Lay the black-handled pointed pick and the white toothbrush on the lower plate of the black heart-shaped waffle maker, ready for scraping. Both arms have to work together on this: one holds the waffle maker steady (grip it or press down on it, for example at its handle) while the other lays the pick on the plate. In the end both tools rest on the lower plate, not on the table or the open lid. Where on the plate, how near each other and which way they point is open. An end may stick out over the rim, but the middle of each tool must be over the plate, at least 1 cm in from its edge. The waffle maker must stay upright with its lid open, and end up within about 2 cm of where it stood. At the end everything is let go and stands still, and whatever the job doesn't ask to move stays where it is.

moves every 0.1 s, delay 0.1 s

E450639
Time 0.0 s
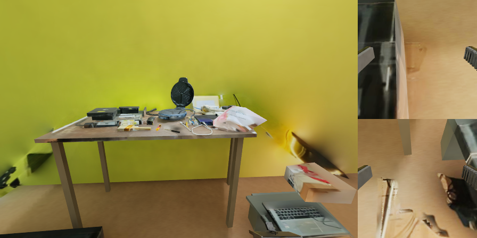C516 R599683385500568574600500500092e603642257 L399698368498568573600500503092e398644240 E499518

E450639
R502499501 E480595
E499527
hold
hold
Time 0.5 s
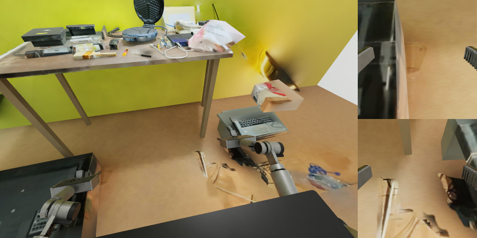C543 R572677395487568573599500517092e598635270 L378692344485569571598500520092e399637218 E490543

R501493500e500493500 L500493500e500493500
R500486500e500486500 L500486500e500486500
R500482500e500482500 L500482500e500482500
R500482500e500482500 L500482500e500482500
R500482500e500482500 L500482500e500482500
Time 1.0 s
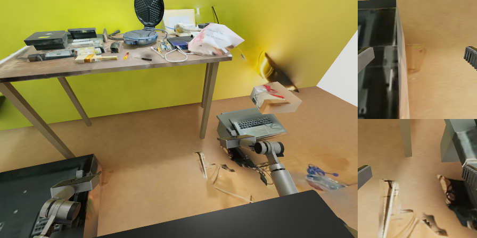C543 R572677395487568573599500517092e598635270 L378692344485569571598501520092e399638218 E490543

R500482501e500482500 L500482500e500482500
R500482501e500482500 L500482500e500482500
R501481500e500482500 L500482500e500482500
R501482500e500482500 L500482500e500482500
R500482500e500482500 L500482500e500482500
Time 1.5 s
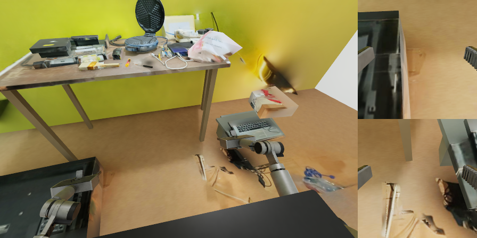C543 R572677395487568573599500517092e598635270 L378692344485569571598501520092e399638218 E490543

R500482500e500482500 L500482500e500482500
R500482500e500482500 L500482500e500482500
R500482500e500482500 L500482500e500482500
R500482500e500482500 L500482500e500482500
R500482500e500482500 L500482500e500482500
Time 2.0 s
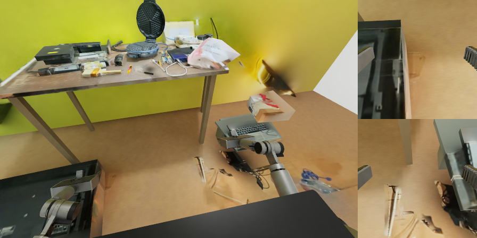C543 R572677395487568573599500517092e598635270 L378692344485569571598501520092e399638218 E490543

R500482500e500482500 L500482500e500482500
R501482500e500482500 L500482500e500482500
R500482500e500482500 L500482500e500482500
R500482500e500482501 L500482500e500482500
R500482500e500482501 L500482500e500482500
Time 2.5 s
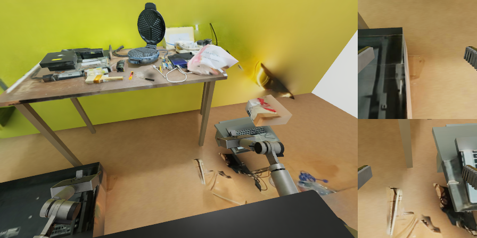C543 R572677395487568573599500517092e598635270 L378692344485569571598501520092e399638218 E490543

R500482501e500482501 L500482500e500482500
R500482500e500482500 L500482500e500482500
R500482500e500482500 L500482500e500482500
R500482500e500482500 L500482500e500482500
R500482500e500482500 L500482500e500482500
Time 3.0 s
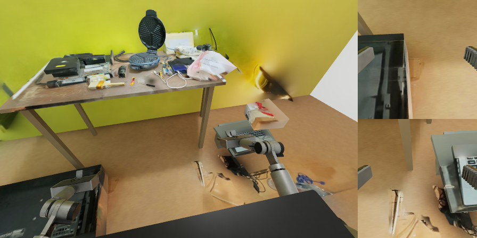C543 R572677395487568573599500517092e598635270 L378692344485569571598501520092e399638218 E490543

R500482500e500482500 L500482500e500482500
R500482500e500482500 L500482500e500482500
R501482500e500482500 L500482500e500482500
R500482500e500482500 L500482500e500482500
R500482500e500482500 L500482500e500482500
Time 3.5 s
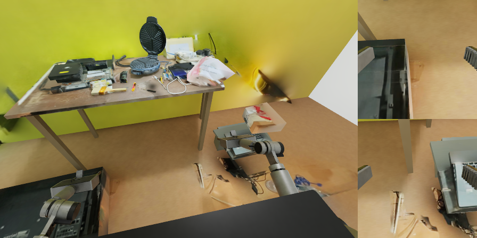C543 R572677395487568573599500517092e598635270 L378692344485569571598501520092e399638218 E490543

R500482500e500482500 L500482500e500482500
R500482500e500482500 L500482500e500482500
R500482500e500482500 L500482500e500482500
R500482500e500482500 L500482500e500482500
R500482500e500482500 L500482500e500482500
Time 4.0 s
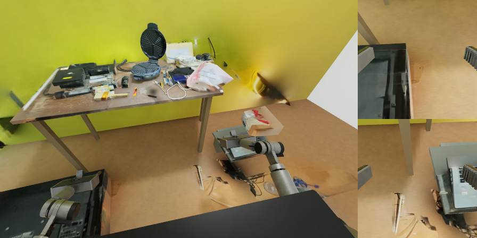C543 R572677395487568573599500517092e598635270 L378692344485569571598501520092e399638218 E490543

R500482500e500482500 L500482500e500482500
R500482500e500482500 L500482500e500482500
R500482500e500482500 L500482500e500482500
R500482500e500482500 L500482500e500482500
R500482500e500482500 L500482500e500482500
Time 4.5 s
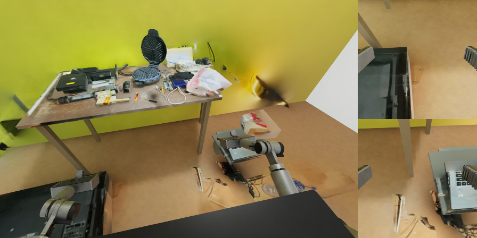C543 R572677395487568573599500517092e598635270 L378692344485569571598501520092e399638218 E490543

R500482500e500482500 L500482500e500482500
R500482500e500482500 L500482500e500482500
R500482500e500482500 L500482500e500482500
R500482500e500482500 L500482500e500482500
R500482500e500482500 L500482500e500482500
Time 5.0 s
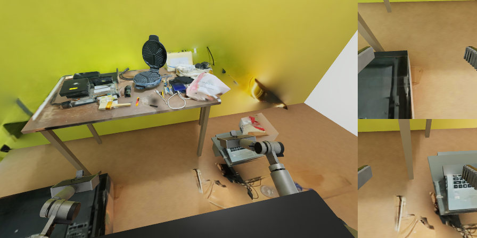C543 R572677395487568573599500517092e598635270 L378692344485569571598501520092e399638218 E490543

R500482500e500482500 L500482500e500482500
R500482500e500482500 L500482500e500482500
R500482500e500482500 L500482500e500482500
R500482500e500482500 L501482500e500482500
R500482500e500482500 L500482500e500482500
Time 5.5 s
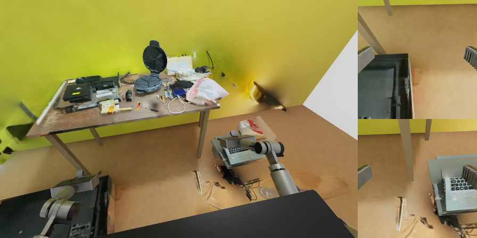C543 R572677395487568573599500517092e598635270 L378692344485569571598501520092e399638218 E490543

R500482500e500482500 L500482500e500482500
R500482500e500482500 L500482500e500482500
R500482500e500482500 L500482500e500482500
R500482500e500482500 L500482500e500482500
R500482500e500482500 L500482500e500482500
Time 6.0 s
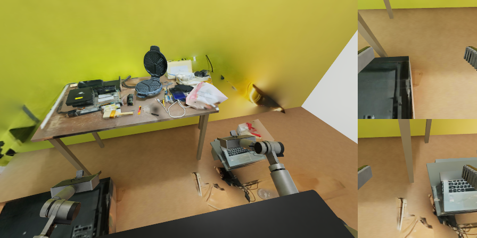C543 R572677395487568573599500517092e598636270 L378692344485569571598501520092e399638218 E490543

R500482500e500482500 L500482500e500482500
R500482500e500482500 L500482500e500482500
R500488500e500488500 L500488500e500488500
R500495500e500495500 L500495500e500495500
Re500498500 Le500498500
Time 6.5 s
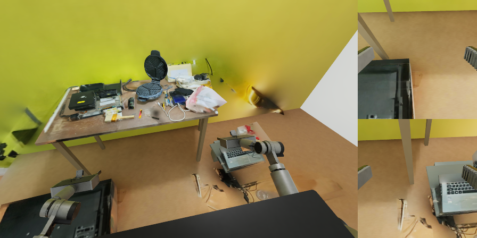C543 R572677395487567573599500517092e598635270 L378691344485568571598500520092e399638218 E490543

Re500498500 Le500498500
Re500498500 Le500498500
Re500498500 Le500498500
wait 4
R497498496499499500500 L505496500500501500500
R494496492 L509493501500502500500
R488492485498497498500 L518488502499505500500
R482490478497495497500 L526483502498506500500
R475487470496493497493 L536476503498508500500
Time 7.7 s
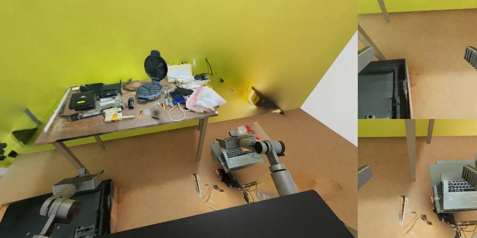C543 R569674390486569571598499520092e597636268 L384688345489569571599501515092e399638219 E490543

R471485463494492497493 L544471504499510501500
R467483459494492497493 L548469504498512501500
R466482458494491497500 L549468504498512500500
R465481457493491496494 L550466505498512500500
R466482457493491496500 L549467504498512500500
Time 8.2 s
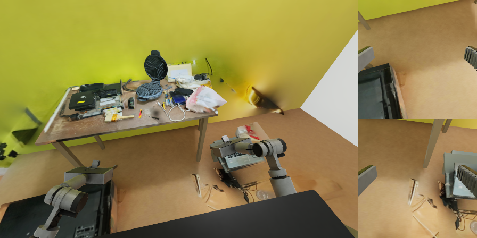C543 R552666369481578560594496535081e593637265 L409672346503572569600502494092e400638226 E490543

R466481457494491496494 L549466505498512500500
R465480457494491496500 L551466505498512500500
R465481458493491497494 L550467505498511500500
R465480457493490497500 L550466505498512501500
R465480457494490496494 L550465505498512501500
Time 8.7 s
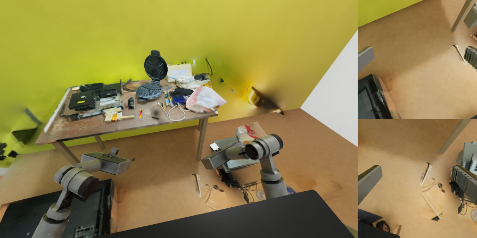C543 R534656345477586546586495551071e582636269 L436655349518575564596502472092e407635243 E490543

R465481457494491496500 L551465505499512500500
R464480457494491497494 L551465505499512500500
R465480458494491497500 L550466504498512500500
R465479457494491496494 L549466504498512500500
R465480457494491496500 L546467504498511500500
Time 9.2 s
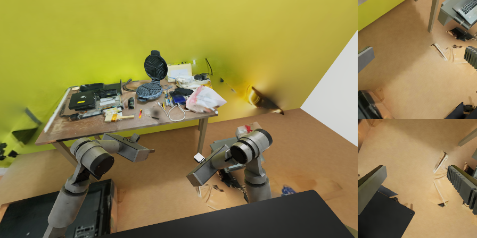C543 R515646322477592531575496566061e564631273 L463638351531578555587500451092e417626262 E490543

R466481459494491497494 L539472504499509500500
R468481461494491497500 L532477503499507500500
R474485468495493497500 L521485502499505500500
R478487474497494498500 L514489501500503500500
R486491483498496499500 L507495500
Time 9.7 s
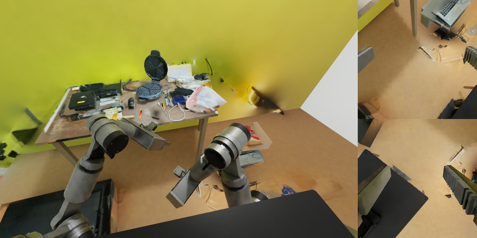C543 R500637302479596518564499577054e547622274 L480626352538579549579499439092e426616273 E490543

R491494489 L502498500
R496497495
R498498498
hold
hold
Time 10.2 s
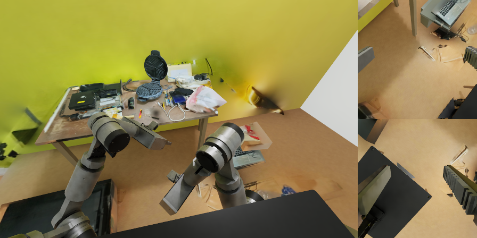C543 R496635298479596516563500578054e543620273 L481626352538579548579499439092e427615274 E490543

hold
B505499502
B509498504
B514497504
B517496505
B518495506
B518495506
B518495506
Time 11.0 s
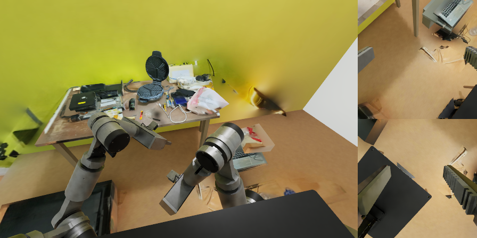C543 R496635298479596517563500578054e543620273 L481626352538579548579499439092e427615273 E490543

B518495506
B518495506
B518495506
B518495506
B518496506
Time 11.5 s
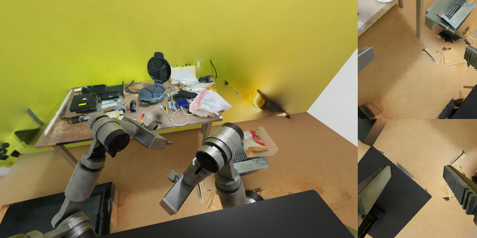C543 R496635298479596517563500578054e543620273 L481626352538579548579499439092e427615273 E490543

B518496506
B518496506
B518495505
B518495505
B518495506
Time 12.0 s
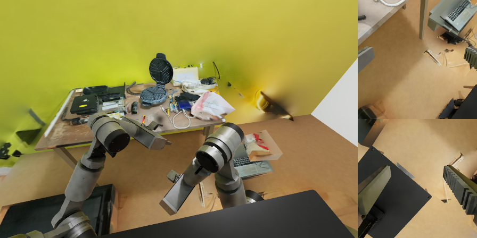C543 R496635298480596517563500578054e543620273 L481626352538579548579499439092e427615273 E490543

B517495506
B517495506
B517495506
B518496506
B518496506
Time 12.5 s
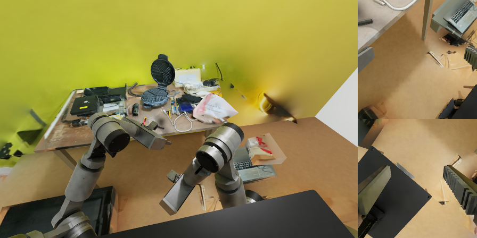C543 R496635298480596517563500578054e543620273 L481626352538579548579499439092e427615273 E490543

B518496506
B518495506
B518495506
B518495506
B518495505
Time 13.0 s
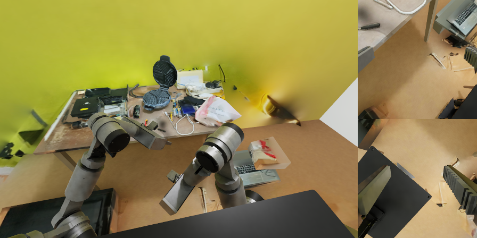C543 R496635298480596517563500578054e543620273 L481626352538579548579499439092e427615273 E490543

B518495505
B518495506
B518495506
B518496506
B518496506
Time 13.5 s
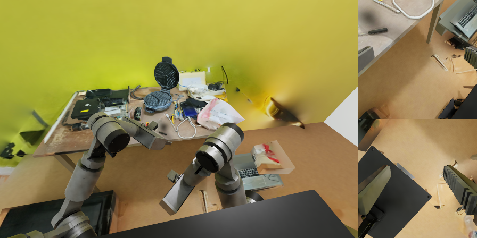C543 R496635298480596517563500578054e543620273 L481626352538579548579499439092e427615273 E490543

B518496506
B518495506
B518495506
B518495506
B518495506
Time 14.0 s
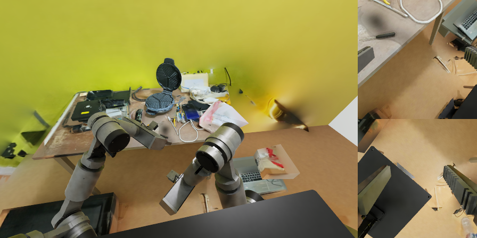C543 R496635298480596517563500578054e543620273 L481626352538579548579499439092e427615273 E490543

B518495506
B518495506
B517495505
B517495505
B518496506
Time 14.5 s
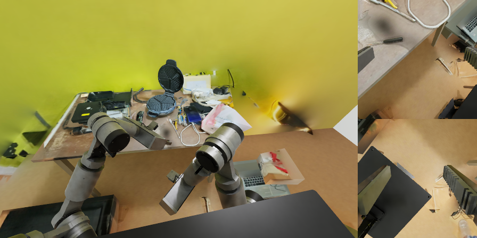C543 R496635298480596517563500578054e543620273 L481626352538579548579499439092e427615273 E490543

B518496506
B518496506
B518495506
B518495506
B518495506
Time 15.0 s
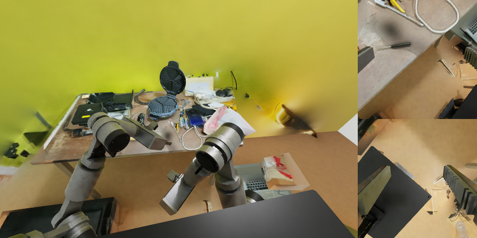C543 R496635298480596517563500578054e543620273 L481626352538579548579499439092e427615273 E490543

B518495506
B518495506
B518495506
B518495506
B518495505
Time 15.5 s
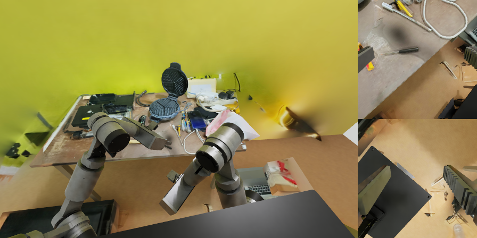C543 R496635298480596517563500578054e543620273 L481626352538579548579499439092e427615273 E490543

B517496505
B517496506
B517496506
B518495506
B518495506
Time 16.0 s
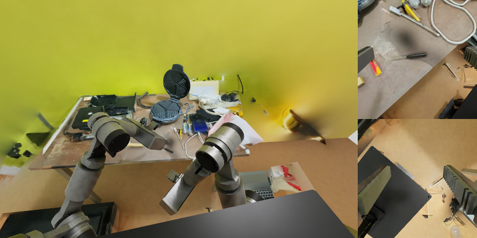C543 R496635298480596517563500578054e543620273 L481626352538579548579499439092e427615273 E490543

B518495506
B518495506
B518495505
B518495505
B518495506
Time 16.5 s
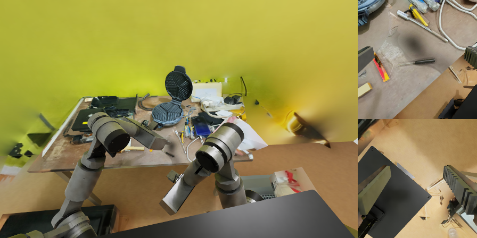C543 R496635298480596517563500578054e543620273 L481626352538579548579499439092e427615273 E490543

B518495506
B518495506
B518495506
B518495506
B518496506
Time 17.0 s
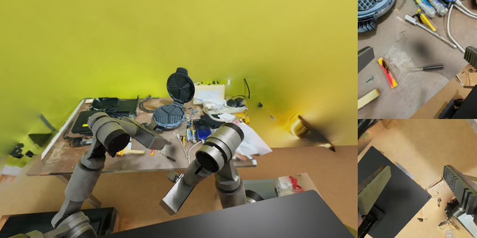C543 R496635298480596517563500578054e543620273 L481626352538579548579499439092e427615273 E490543

B517496506
B517496506
B517495505
B518495505
B518495506
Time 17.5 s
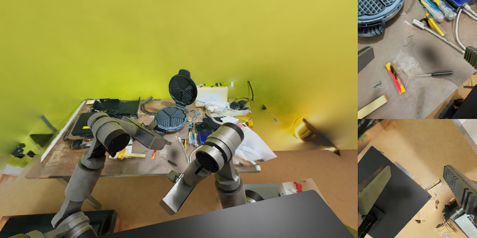C543 R496635298480596517563500578054e543620273 L481626352538579548579499439092e427615273 E490543

B518495506
B518495506
B518495506
B518495506
B518495506
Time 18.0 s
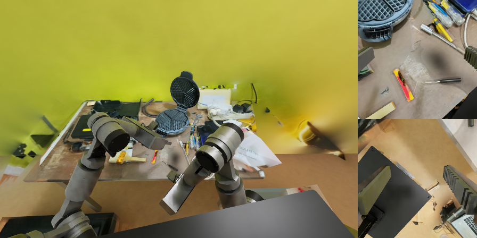C543 R496635298480596517563500578054e543620273 L481626352538579548579499439092e427615273 E490543

B518495506
B518495506
B518496505
B518496506
B517496506
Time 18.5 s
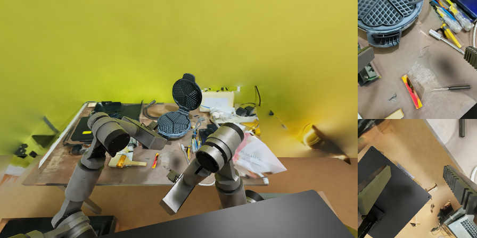C543 R496635298480596517563500578054e543620273 L481626352538579548579499439092e427615273 E490543

B517495506
B518496506
B518496505
B518495506
B518496506
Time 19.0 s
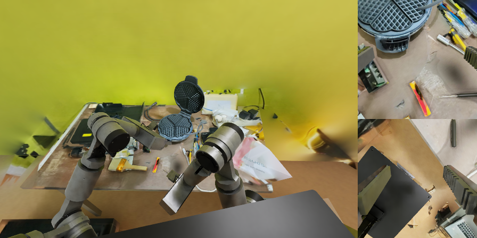C543 R496635298480596517563500578054e543620273 L481626352538579548579499439092e427615273 E490543

B518496506
B518496506
B518496505
B518496505
B518496506
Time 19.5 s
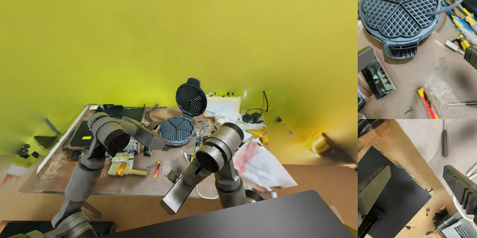C543 R496635298480596517563500578054e543620273 L481626352538579548579499439092e427615273 E490543

B518496506
B518496506
B518496506
B518496506
B518496506
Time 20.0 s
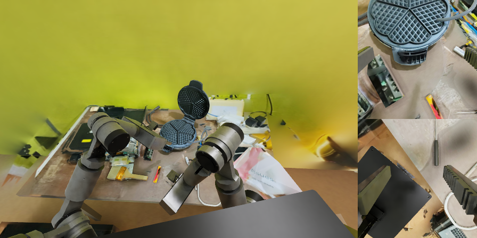C543 R496635298480596517563500578054e543620273 L481626352538579548579499439092e427615273 E490543

B518496506
B518496506
B518497506
B518497506
B518497506
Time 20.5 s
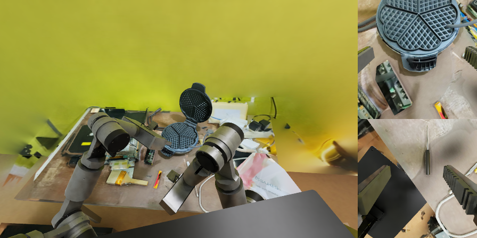C543 R496635298480596517563500578054e543620273 L481626352538579548579499439092e427615273 E490543

B518496505
B518496506
B513497504
B508498502
hold
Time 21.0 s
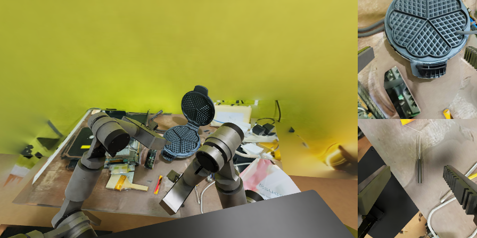C543 R496635298480596517563500578054e543620272 L481626352538579548579499439092e427615273 E490543

hold
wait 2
R502504499499499500494 L502504499
R504508498499499500494 L504507498
R507514497500499500491 L505513496
R508519496500499500493 L507518494500499500500
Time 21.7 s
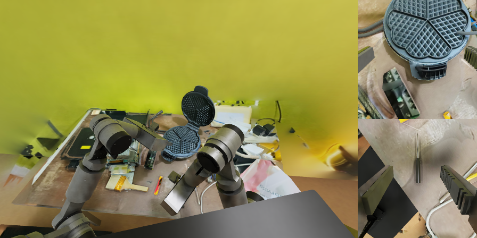C543 R497637298480597516562500578046e545622272 L482627352538579549579500439092e427616272 E490543

R507524496499499499492 L507523494
R505527497499499499494 L507525494500498500500
R503522499 L504521496
R501517501 L502516498
R499510501 L501510499
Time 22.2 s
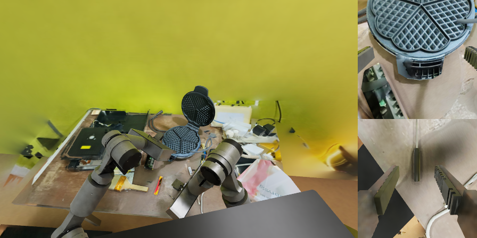C543 R500649297480597515561500579036e552628266 L486638349537579550580499441092e427621266 E490543

R499506500 L500507500
R500503500 L500503500
hold
hold
hold
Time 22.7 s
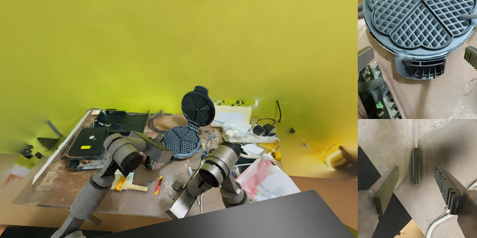C543 R500652297480597515561500579036e555629265 L486641349537579550581499441092e426623264 E490543

R499503500 L500503500
R498506501501499501500 L500506499
R497511502501499501494 L499513498499501500500
R497515502500500500494 L499518498
R497515501500500500495 L500519498
R497515502 L500520498500501500500
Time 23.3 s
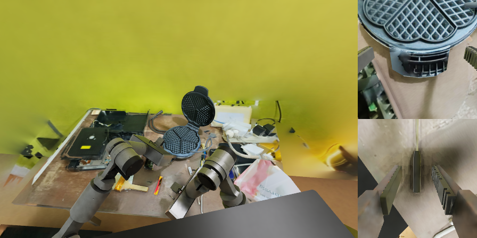C543 R498658298479596516560500580029e557631263 L486648348538579549580499440092e424625262 E490543

R498511502 L500516499
R499507501 L500511499
R500503500 L500506500
L499504500
R500500500500500500472 L500501500500500500460
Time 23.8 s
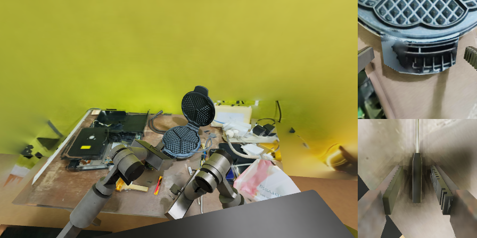C543 R497661298479596516560500580028e559632261 L485653348538579548580499439092e423627259 E490543

R499500500500500500472 L500500500500500500460
R500499500500500500483 L500499500500500500460
R500499500500500500493 L500500500500500500460
R500500500500500500493 L500500500500500500460
R500500500500500500493 L500499500500500500460
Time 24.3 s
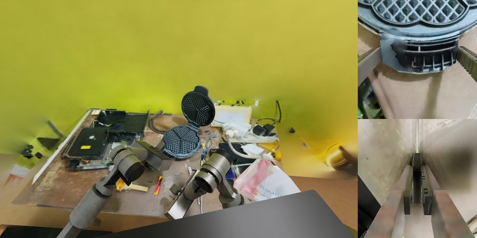C543 R497661298479596516560500580008e559632261 L486654348538579548579499439075e423627259 E490543

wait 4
R501495500
R502491499
R507483500
R512477503
R520471510500502500493
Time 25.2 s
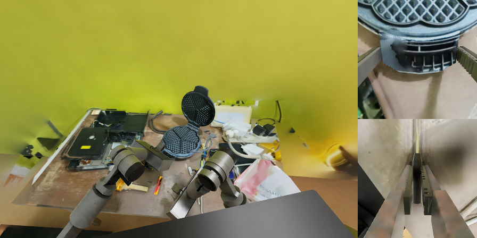C543 R501656298479597515560500580008e558630266 L486654348538579548579499439075e423627259 E490543

R525467516
R526467527
R527468535500502500493
R521473542500503500493
R514476548
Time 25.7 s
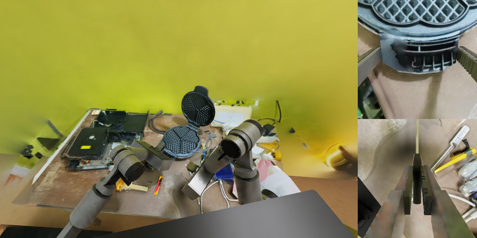C543 R513639313480597516563501578008e556624281 L486654348538579548579499439075e423627259 E490543

R505482552501502500493
R498488553501503500493
R491495553
R487500554500502500493
R482507551
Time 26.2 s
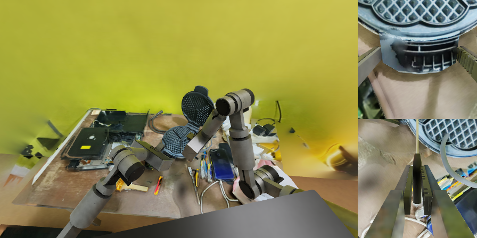C543 R512635339480597517565500576008e556615296 L486654348538579548579499439075e423627259 E490543

R479512550500502500493
R481517541
R483520533500502500493
R488521521
R492519512
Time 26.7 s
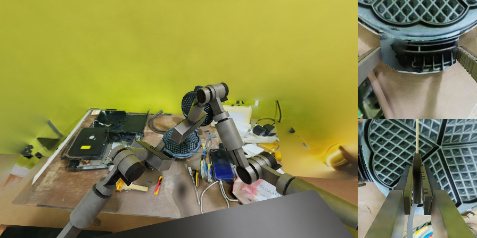C543 R503643361481597517568500573008e554608303 L486654348538579548579499439075e423627259 E490543

R497514505
R500509502
R500505501e495502494
R500502500e494501494
hold
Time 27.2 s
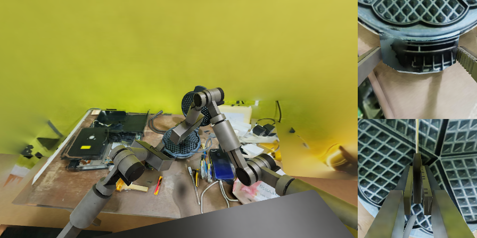C543 R501649363481597517568500573008e553608302 L486654348538579548579499439075e423627259 E490543

hold
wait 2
R500500500500500500517
R500500500500500500517
R500499500500500500512
hold
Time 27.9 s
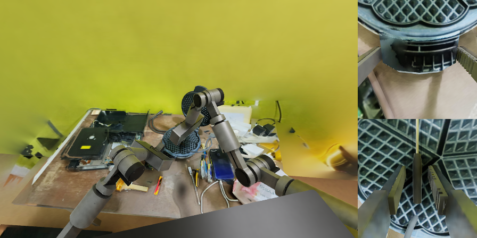C543 R501649363481597517568500573023e553608302 L486654348538579548579499439075e423627259 E490543

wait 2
R500496499
R500492499
R502483493500503500500
R503475486500506500500
R506475473500509500500
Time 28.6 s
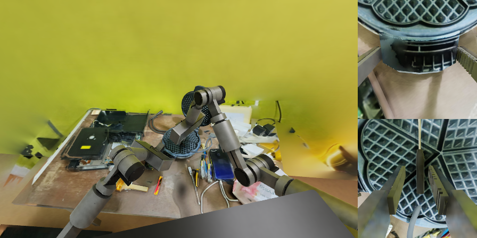C543 R502644361482597518570500571024e552608301 L486654348538579548579499439075e423627259 E490543

R510476462500512500500
R512484452500514500500
R514494446500516500500
R515504444500516500500
R515509445500515500500
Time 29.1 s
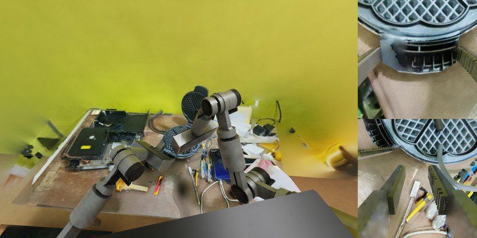C543 R508636338487596523586500550024e549615290 L486654348538579548579499439075e423627259 E490543

R516517446499515500500
R516522447500516500500
R513525456500514500500e506520448
R511525464499512500500e507516451
R507519476499508500500
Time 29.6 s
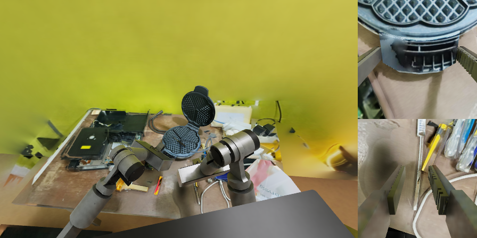C543 R516646312493596525597500524024e551627267 L486654348538579548579499439075e423627259 E490543

R504514487500505500500
R503507495
R501501498
hold
hold
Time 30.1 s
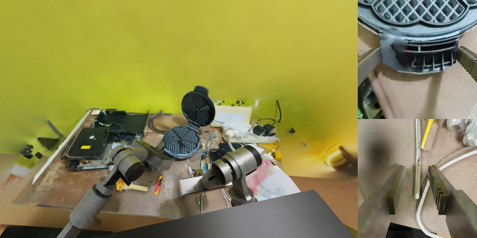C543 R518651306495597525598501518024e553629258 L486654348538579548579499439075e423627259 E490543

R500503501498500499500
R500507502497500499500
R500512503496500499500
R500516504494500499500
R500517504495500499500
R500517504496500499500
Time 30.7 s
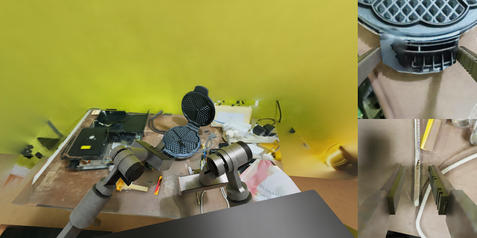C543 R517658309497598518598500518024e553629258 L486654348538579548579499439075e423627259 E490543

R500512502497500500500
R500507501
R500504501
R500502500
R500500500500500499476
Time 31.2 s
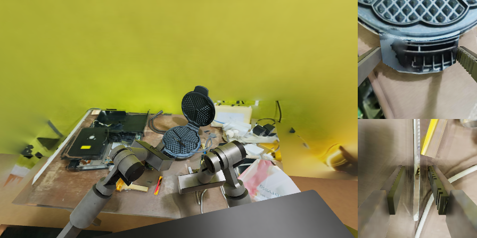C543 R517662309497599516598500518024e554630258 L486654348538579548579499439075e423627259 E490543

R500500500500500500476
R500499500500500500487
R500499500500500500495
R500500500500500500495
R500500500500500500495
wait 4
R500495500
R500491499
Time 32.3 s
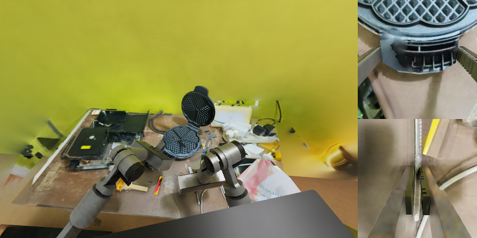C543 R517662309497599515598500518006e553629260 L486654348538579548579499439075e423627259 E490543

R500482502500498500495
R499475506500497500495
R497467516500494500495
R495462523500491500495
R494462535500488500495
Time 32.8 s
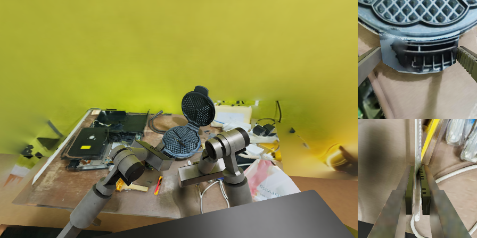C543 R517650314497599515597499525006e550625269 L486654348538579548579499439075e423627259 E490543

R493465543500486501495
R493471549501487501495
R494476552501486500495
R494485554500486500495
R494491556500487501495e502473532
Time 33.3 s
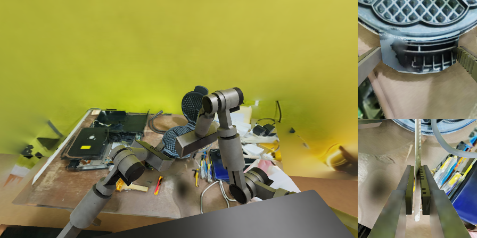C543 R513635340493599512586500552006e547610294 L486654348538579548579499439075e423627259 E490543

R494500554501486501495e504477526
R494510550501486500495
R495518539500489500495
R496526529499490500495
R497523520500493500495
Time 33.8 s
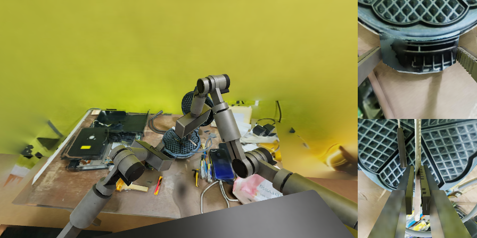C543 R510641362490599511572500569006e550602305 L486654348538579548579499439075e423627259 E490543

R499522510500496500495
R499516504
R500510500
R500505500
R500502500
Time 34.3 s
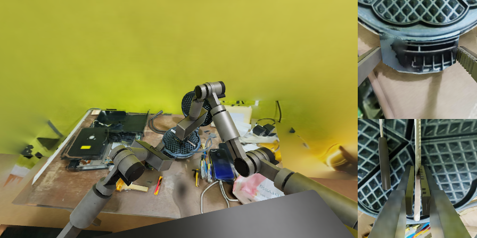C543 R510649367489599510568500573006e552602306 L486654348538579548579499439075e423627259 E490543

hold
hold
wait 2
R500500500500500500519 L500500500500500500518
R500500500500500500519 L500500500500500500518
R500499500500500500513 L500499500500500500515
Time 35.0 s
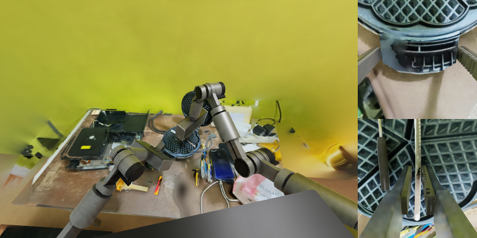C543 R510650367489599510568500573017e552602306 L486654348538579548579499439083e423627259 E490543

hold
hold
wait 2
R500496500 L499497499
R500492500 L498493498
R504485498 L495486496
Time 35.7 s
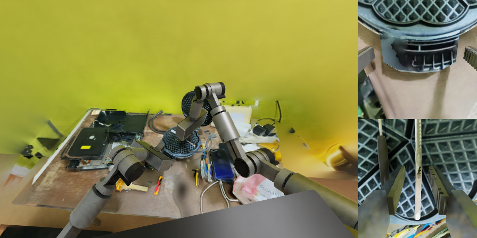C543 R510649366489599510568500573024e552602306 L485653348538579548579499439092e423627259 E490543

R507478496 L492480493
R517476490500500500510 L485472490
R526475485500500500510 L481467487
R536477481500500500515 L480469488
R543478477500500500511 L481473490
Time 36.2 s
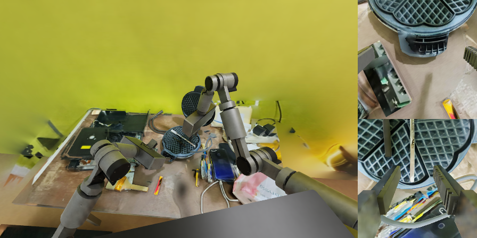C543 R519637362489599510568500573037e555603307 L478640342538579548579499439092e422626261 E490543

R540482478500500500512 L486481493
R535485481500500500508e512507499 L491488495
R523490488500501500507e506504499 L496494498
R515493492 L499498500
R507496496
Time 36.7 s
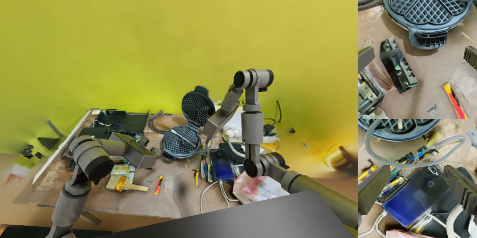C543 R536629352489599510568500573054e561607307 L473633340538579548579499439092e421625263 E490543

R502499499
hold
hold
hold
hold
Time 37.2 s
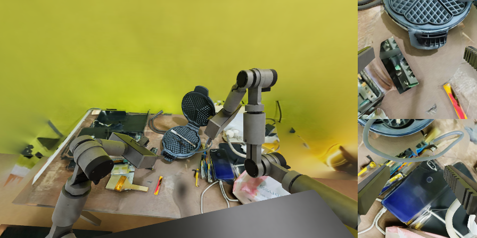C543 R537629351489599510569500573055e562608308 L473633340538579548579499439092e421625263 E490543

hold
hold
hold
hold
hold
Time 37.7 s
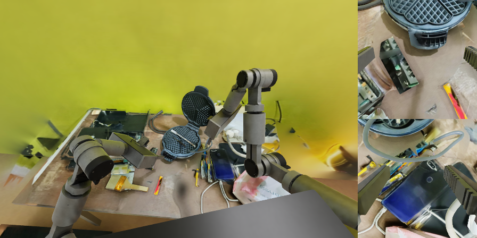C543 R537629351489599510569500573055e562608308 L473633340538579548579499439092e421625263 E490543

hold
hold
hold
hold
hold
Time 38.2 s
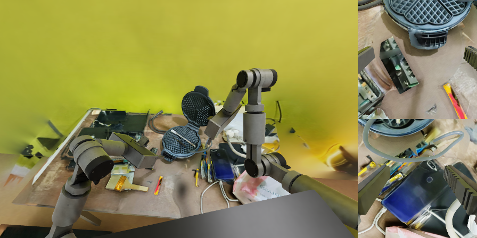C543 R537629351489599510569500573055e562608308 L473633340538579548579499439092e421625263 E490543

done
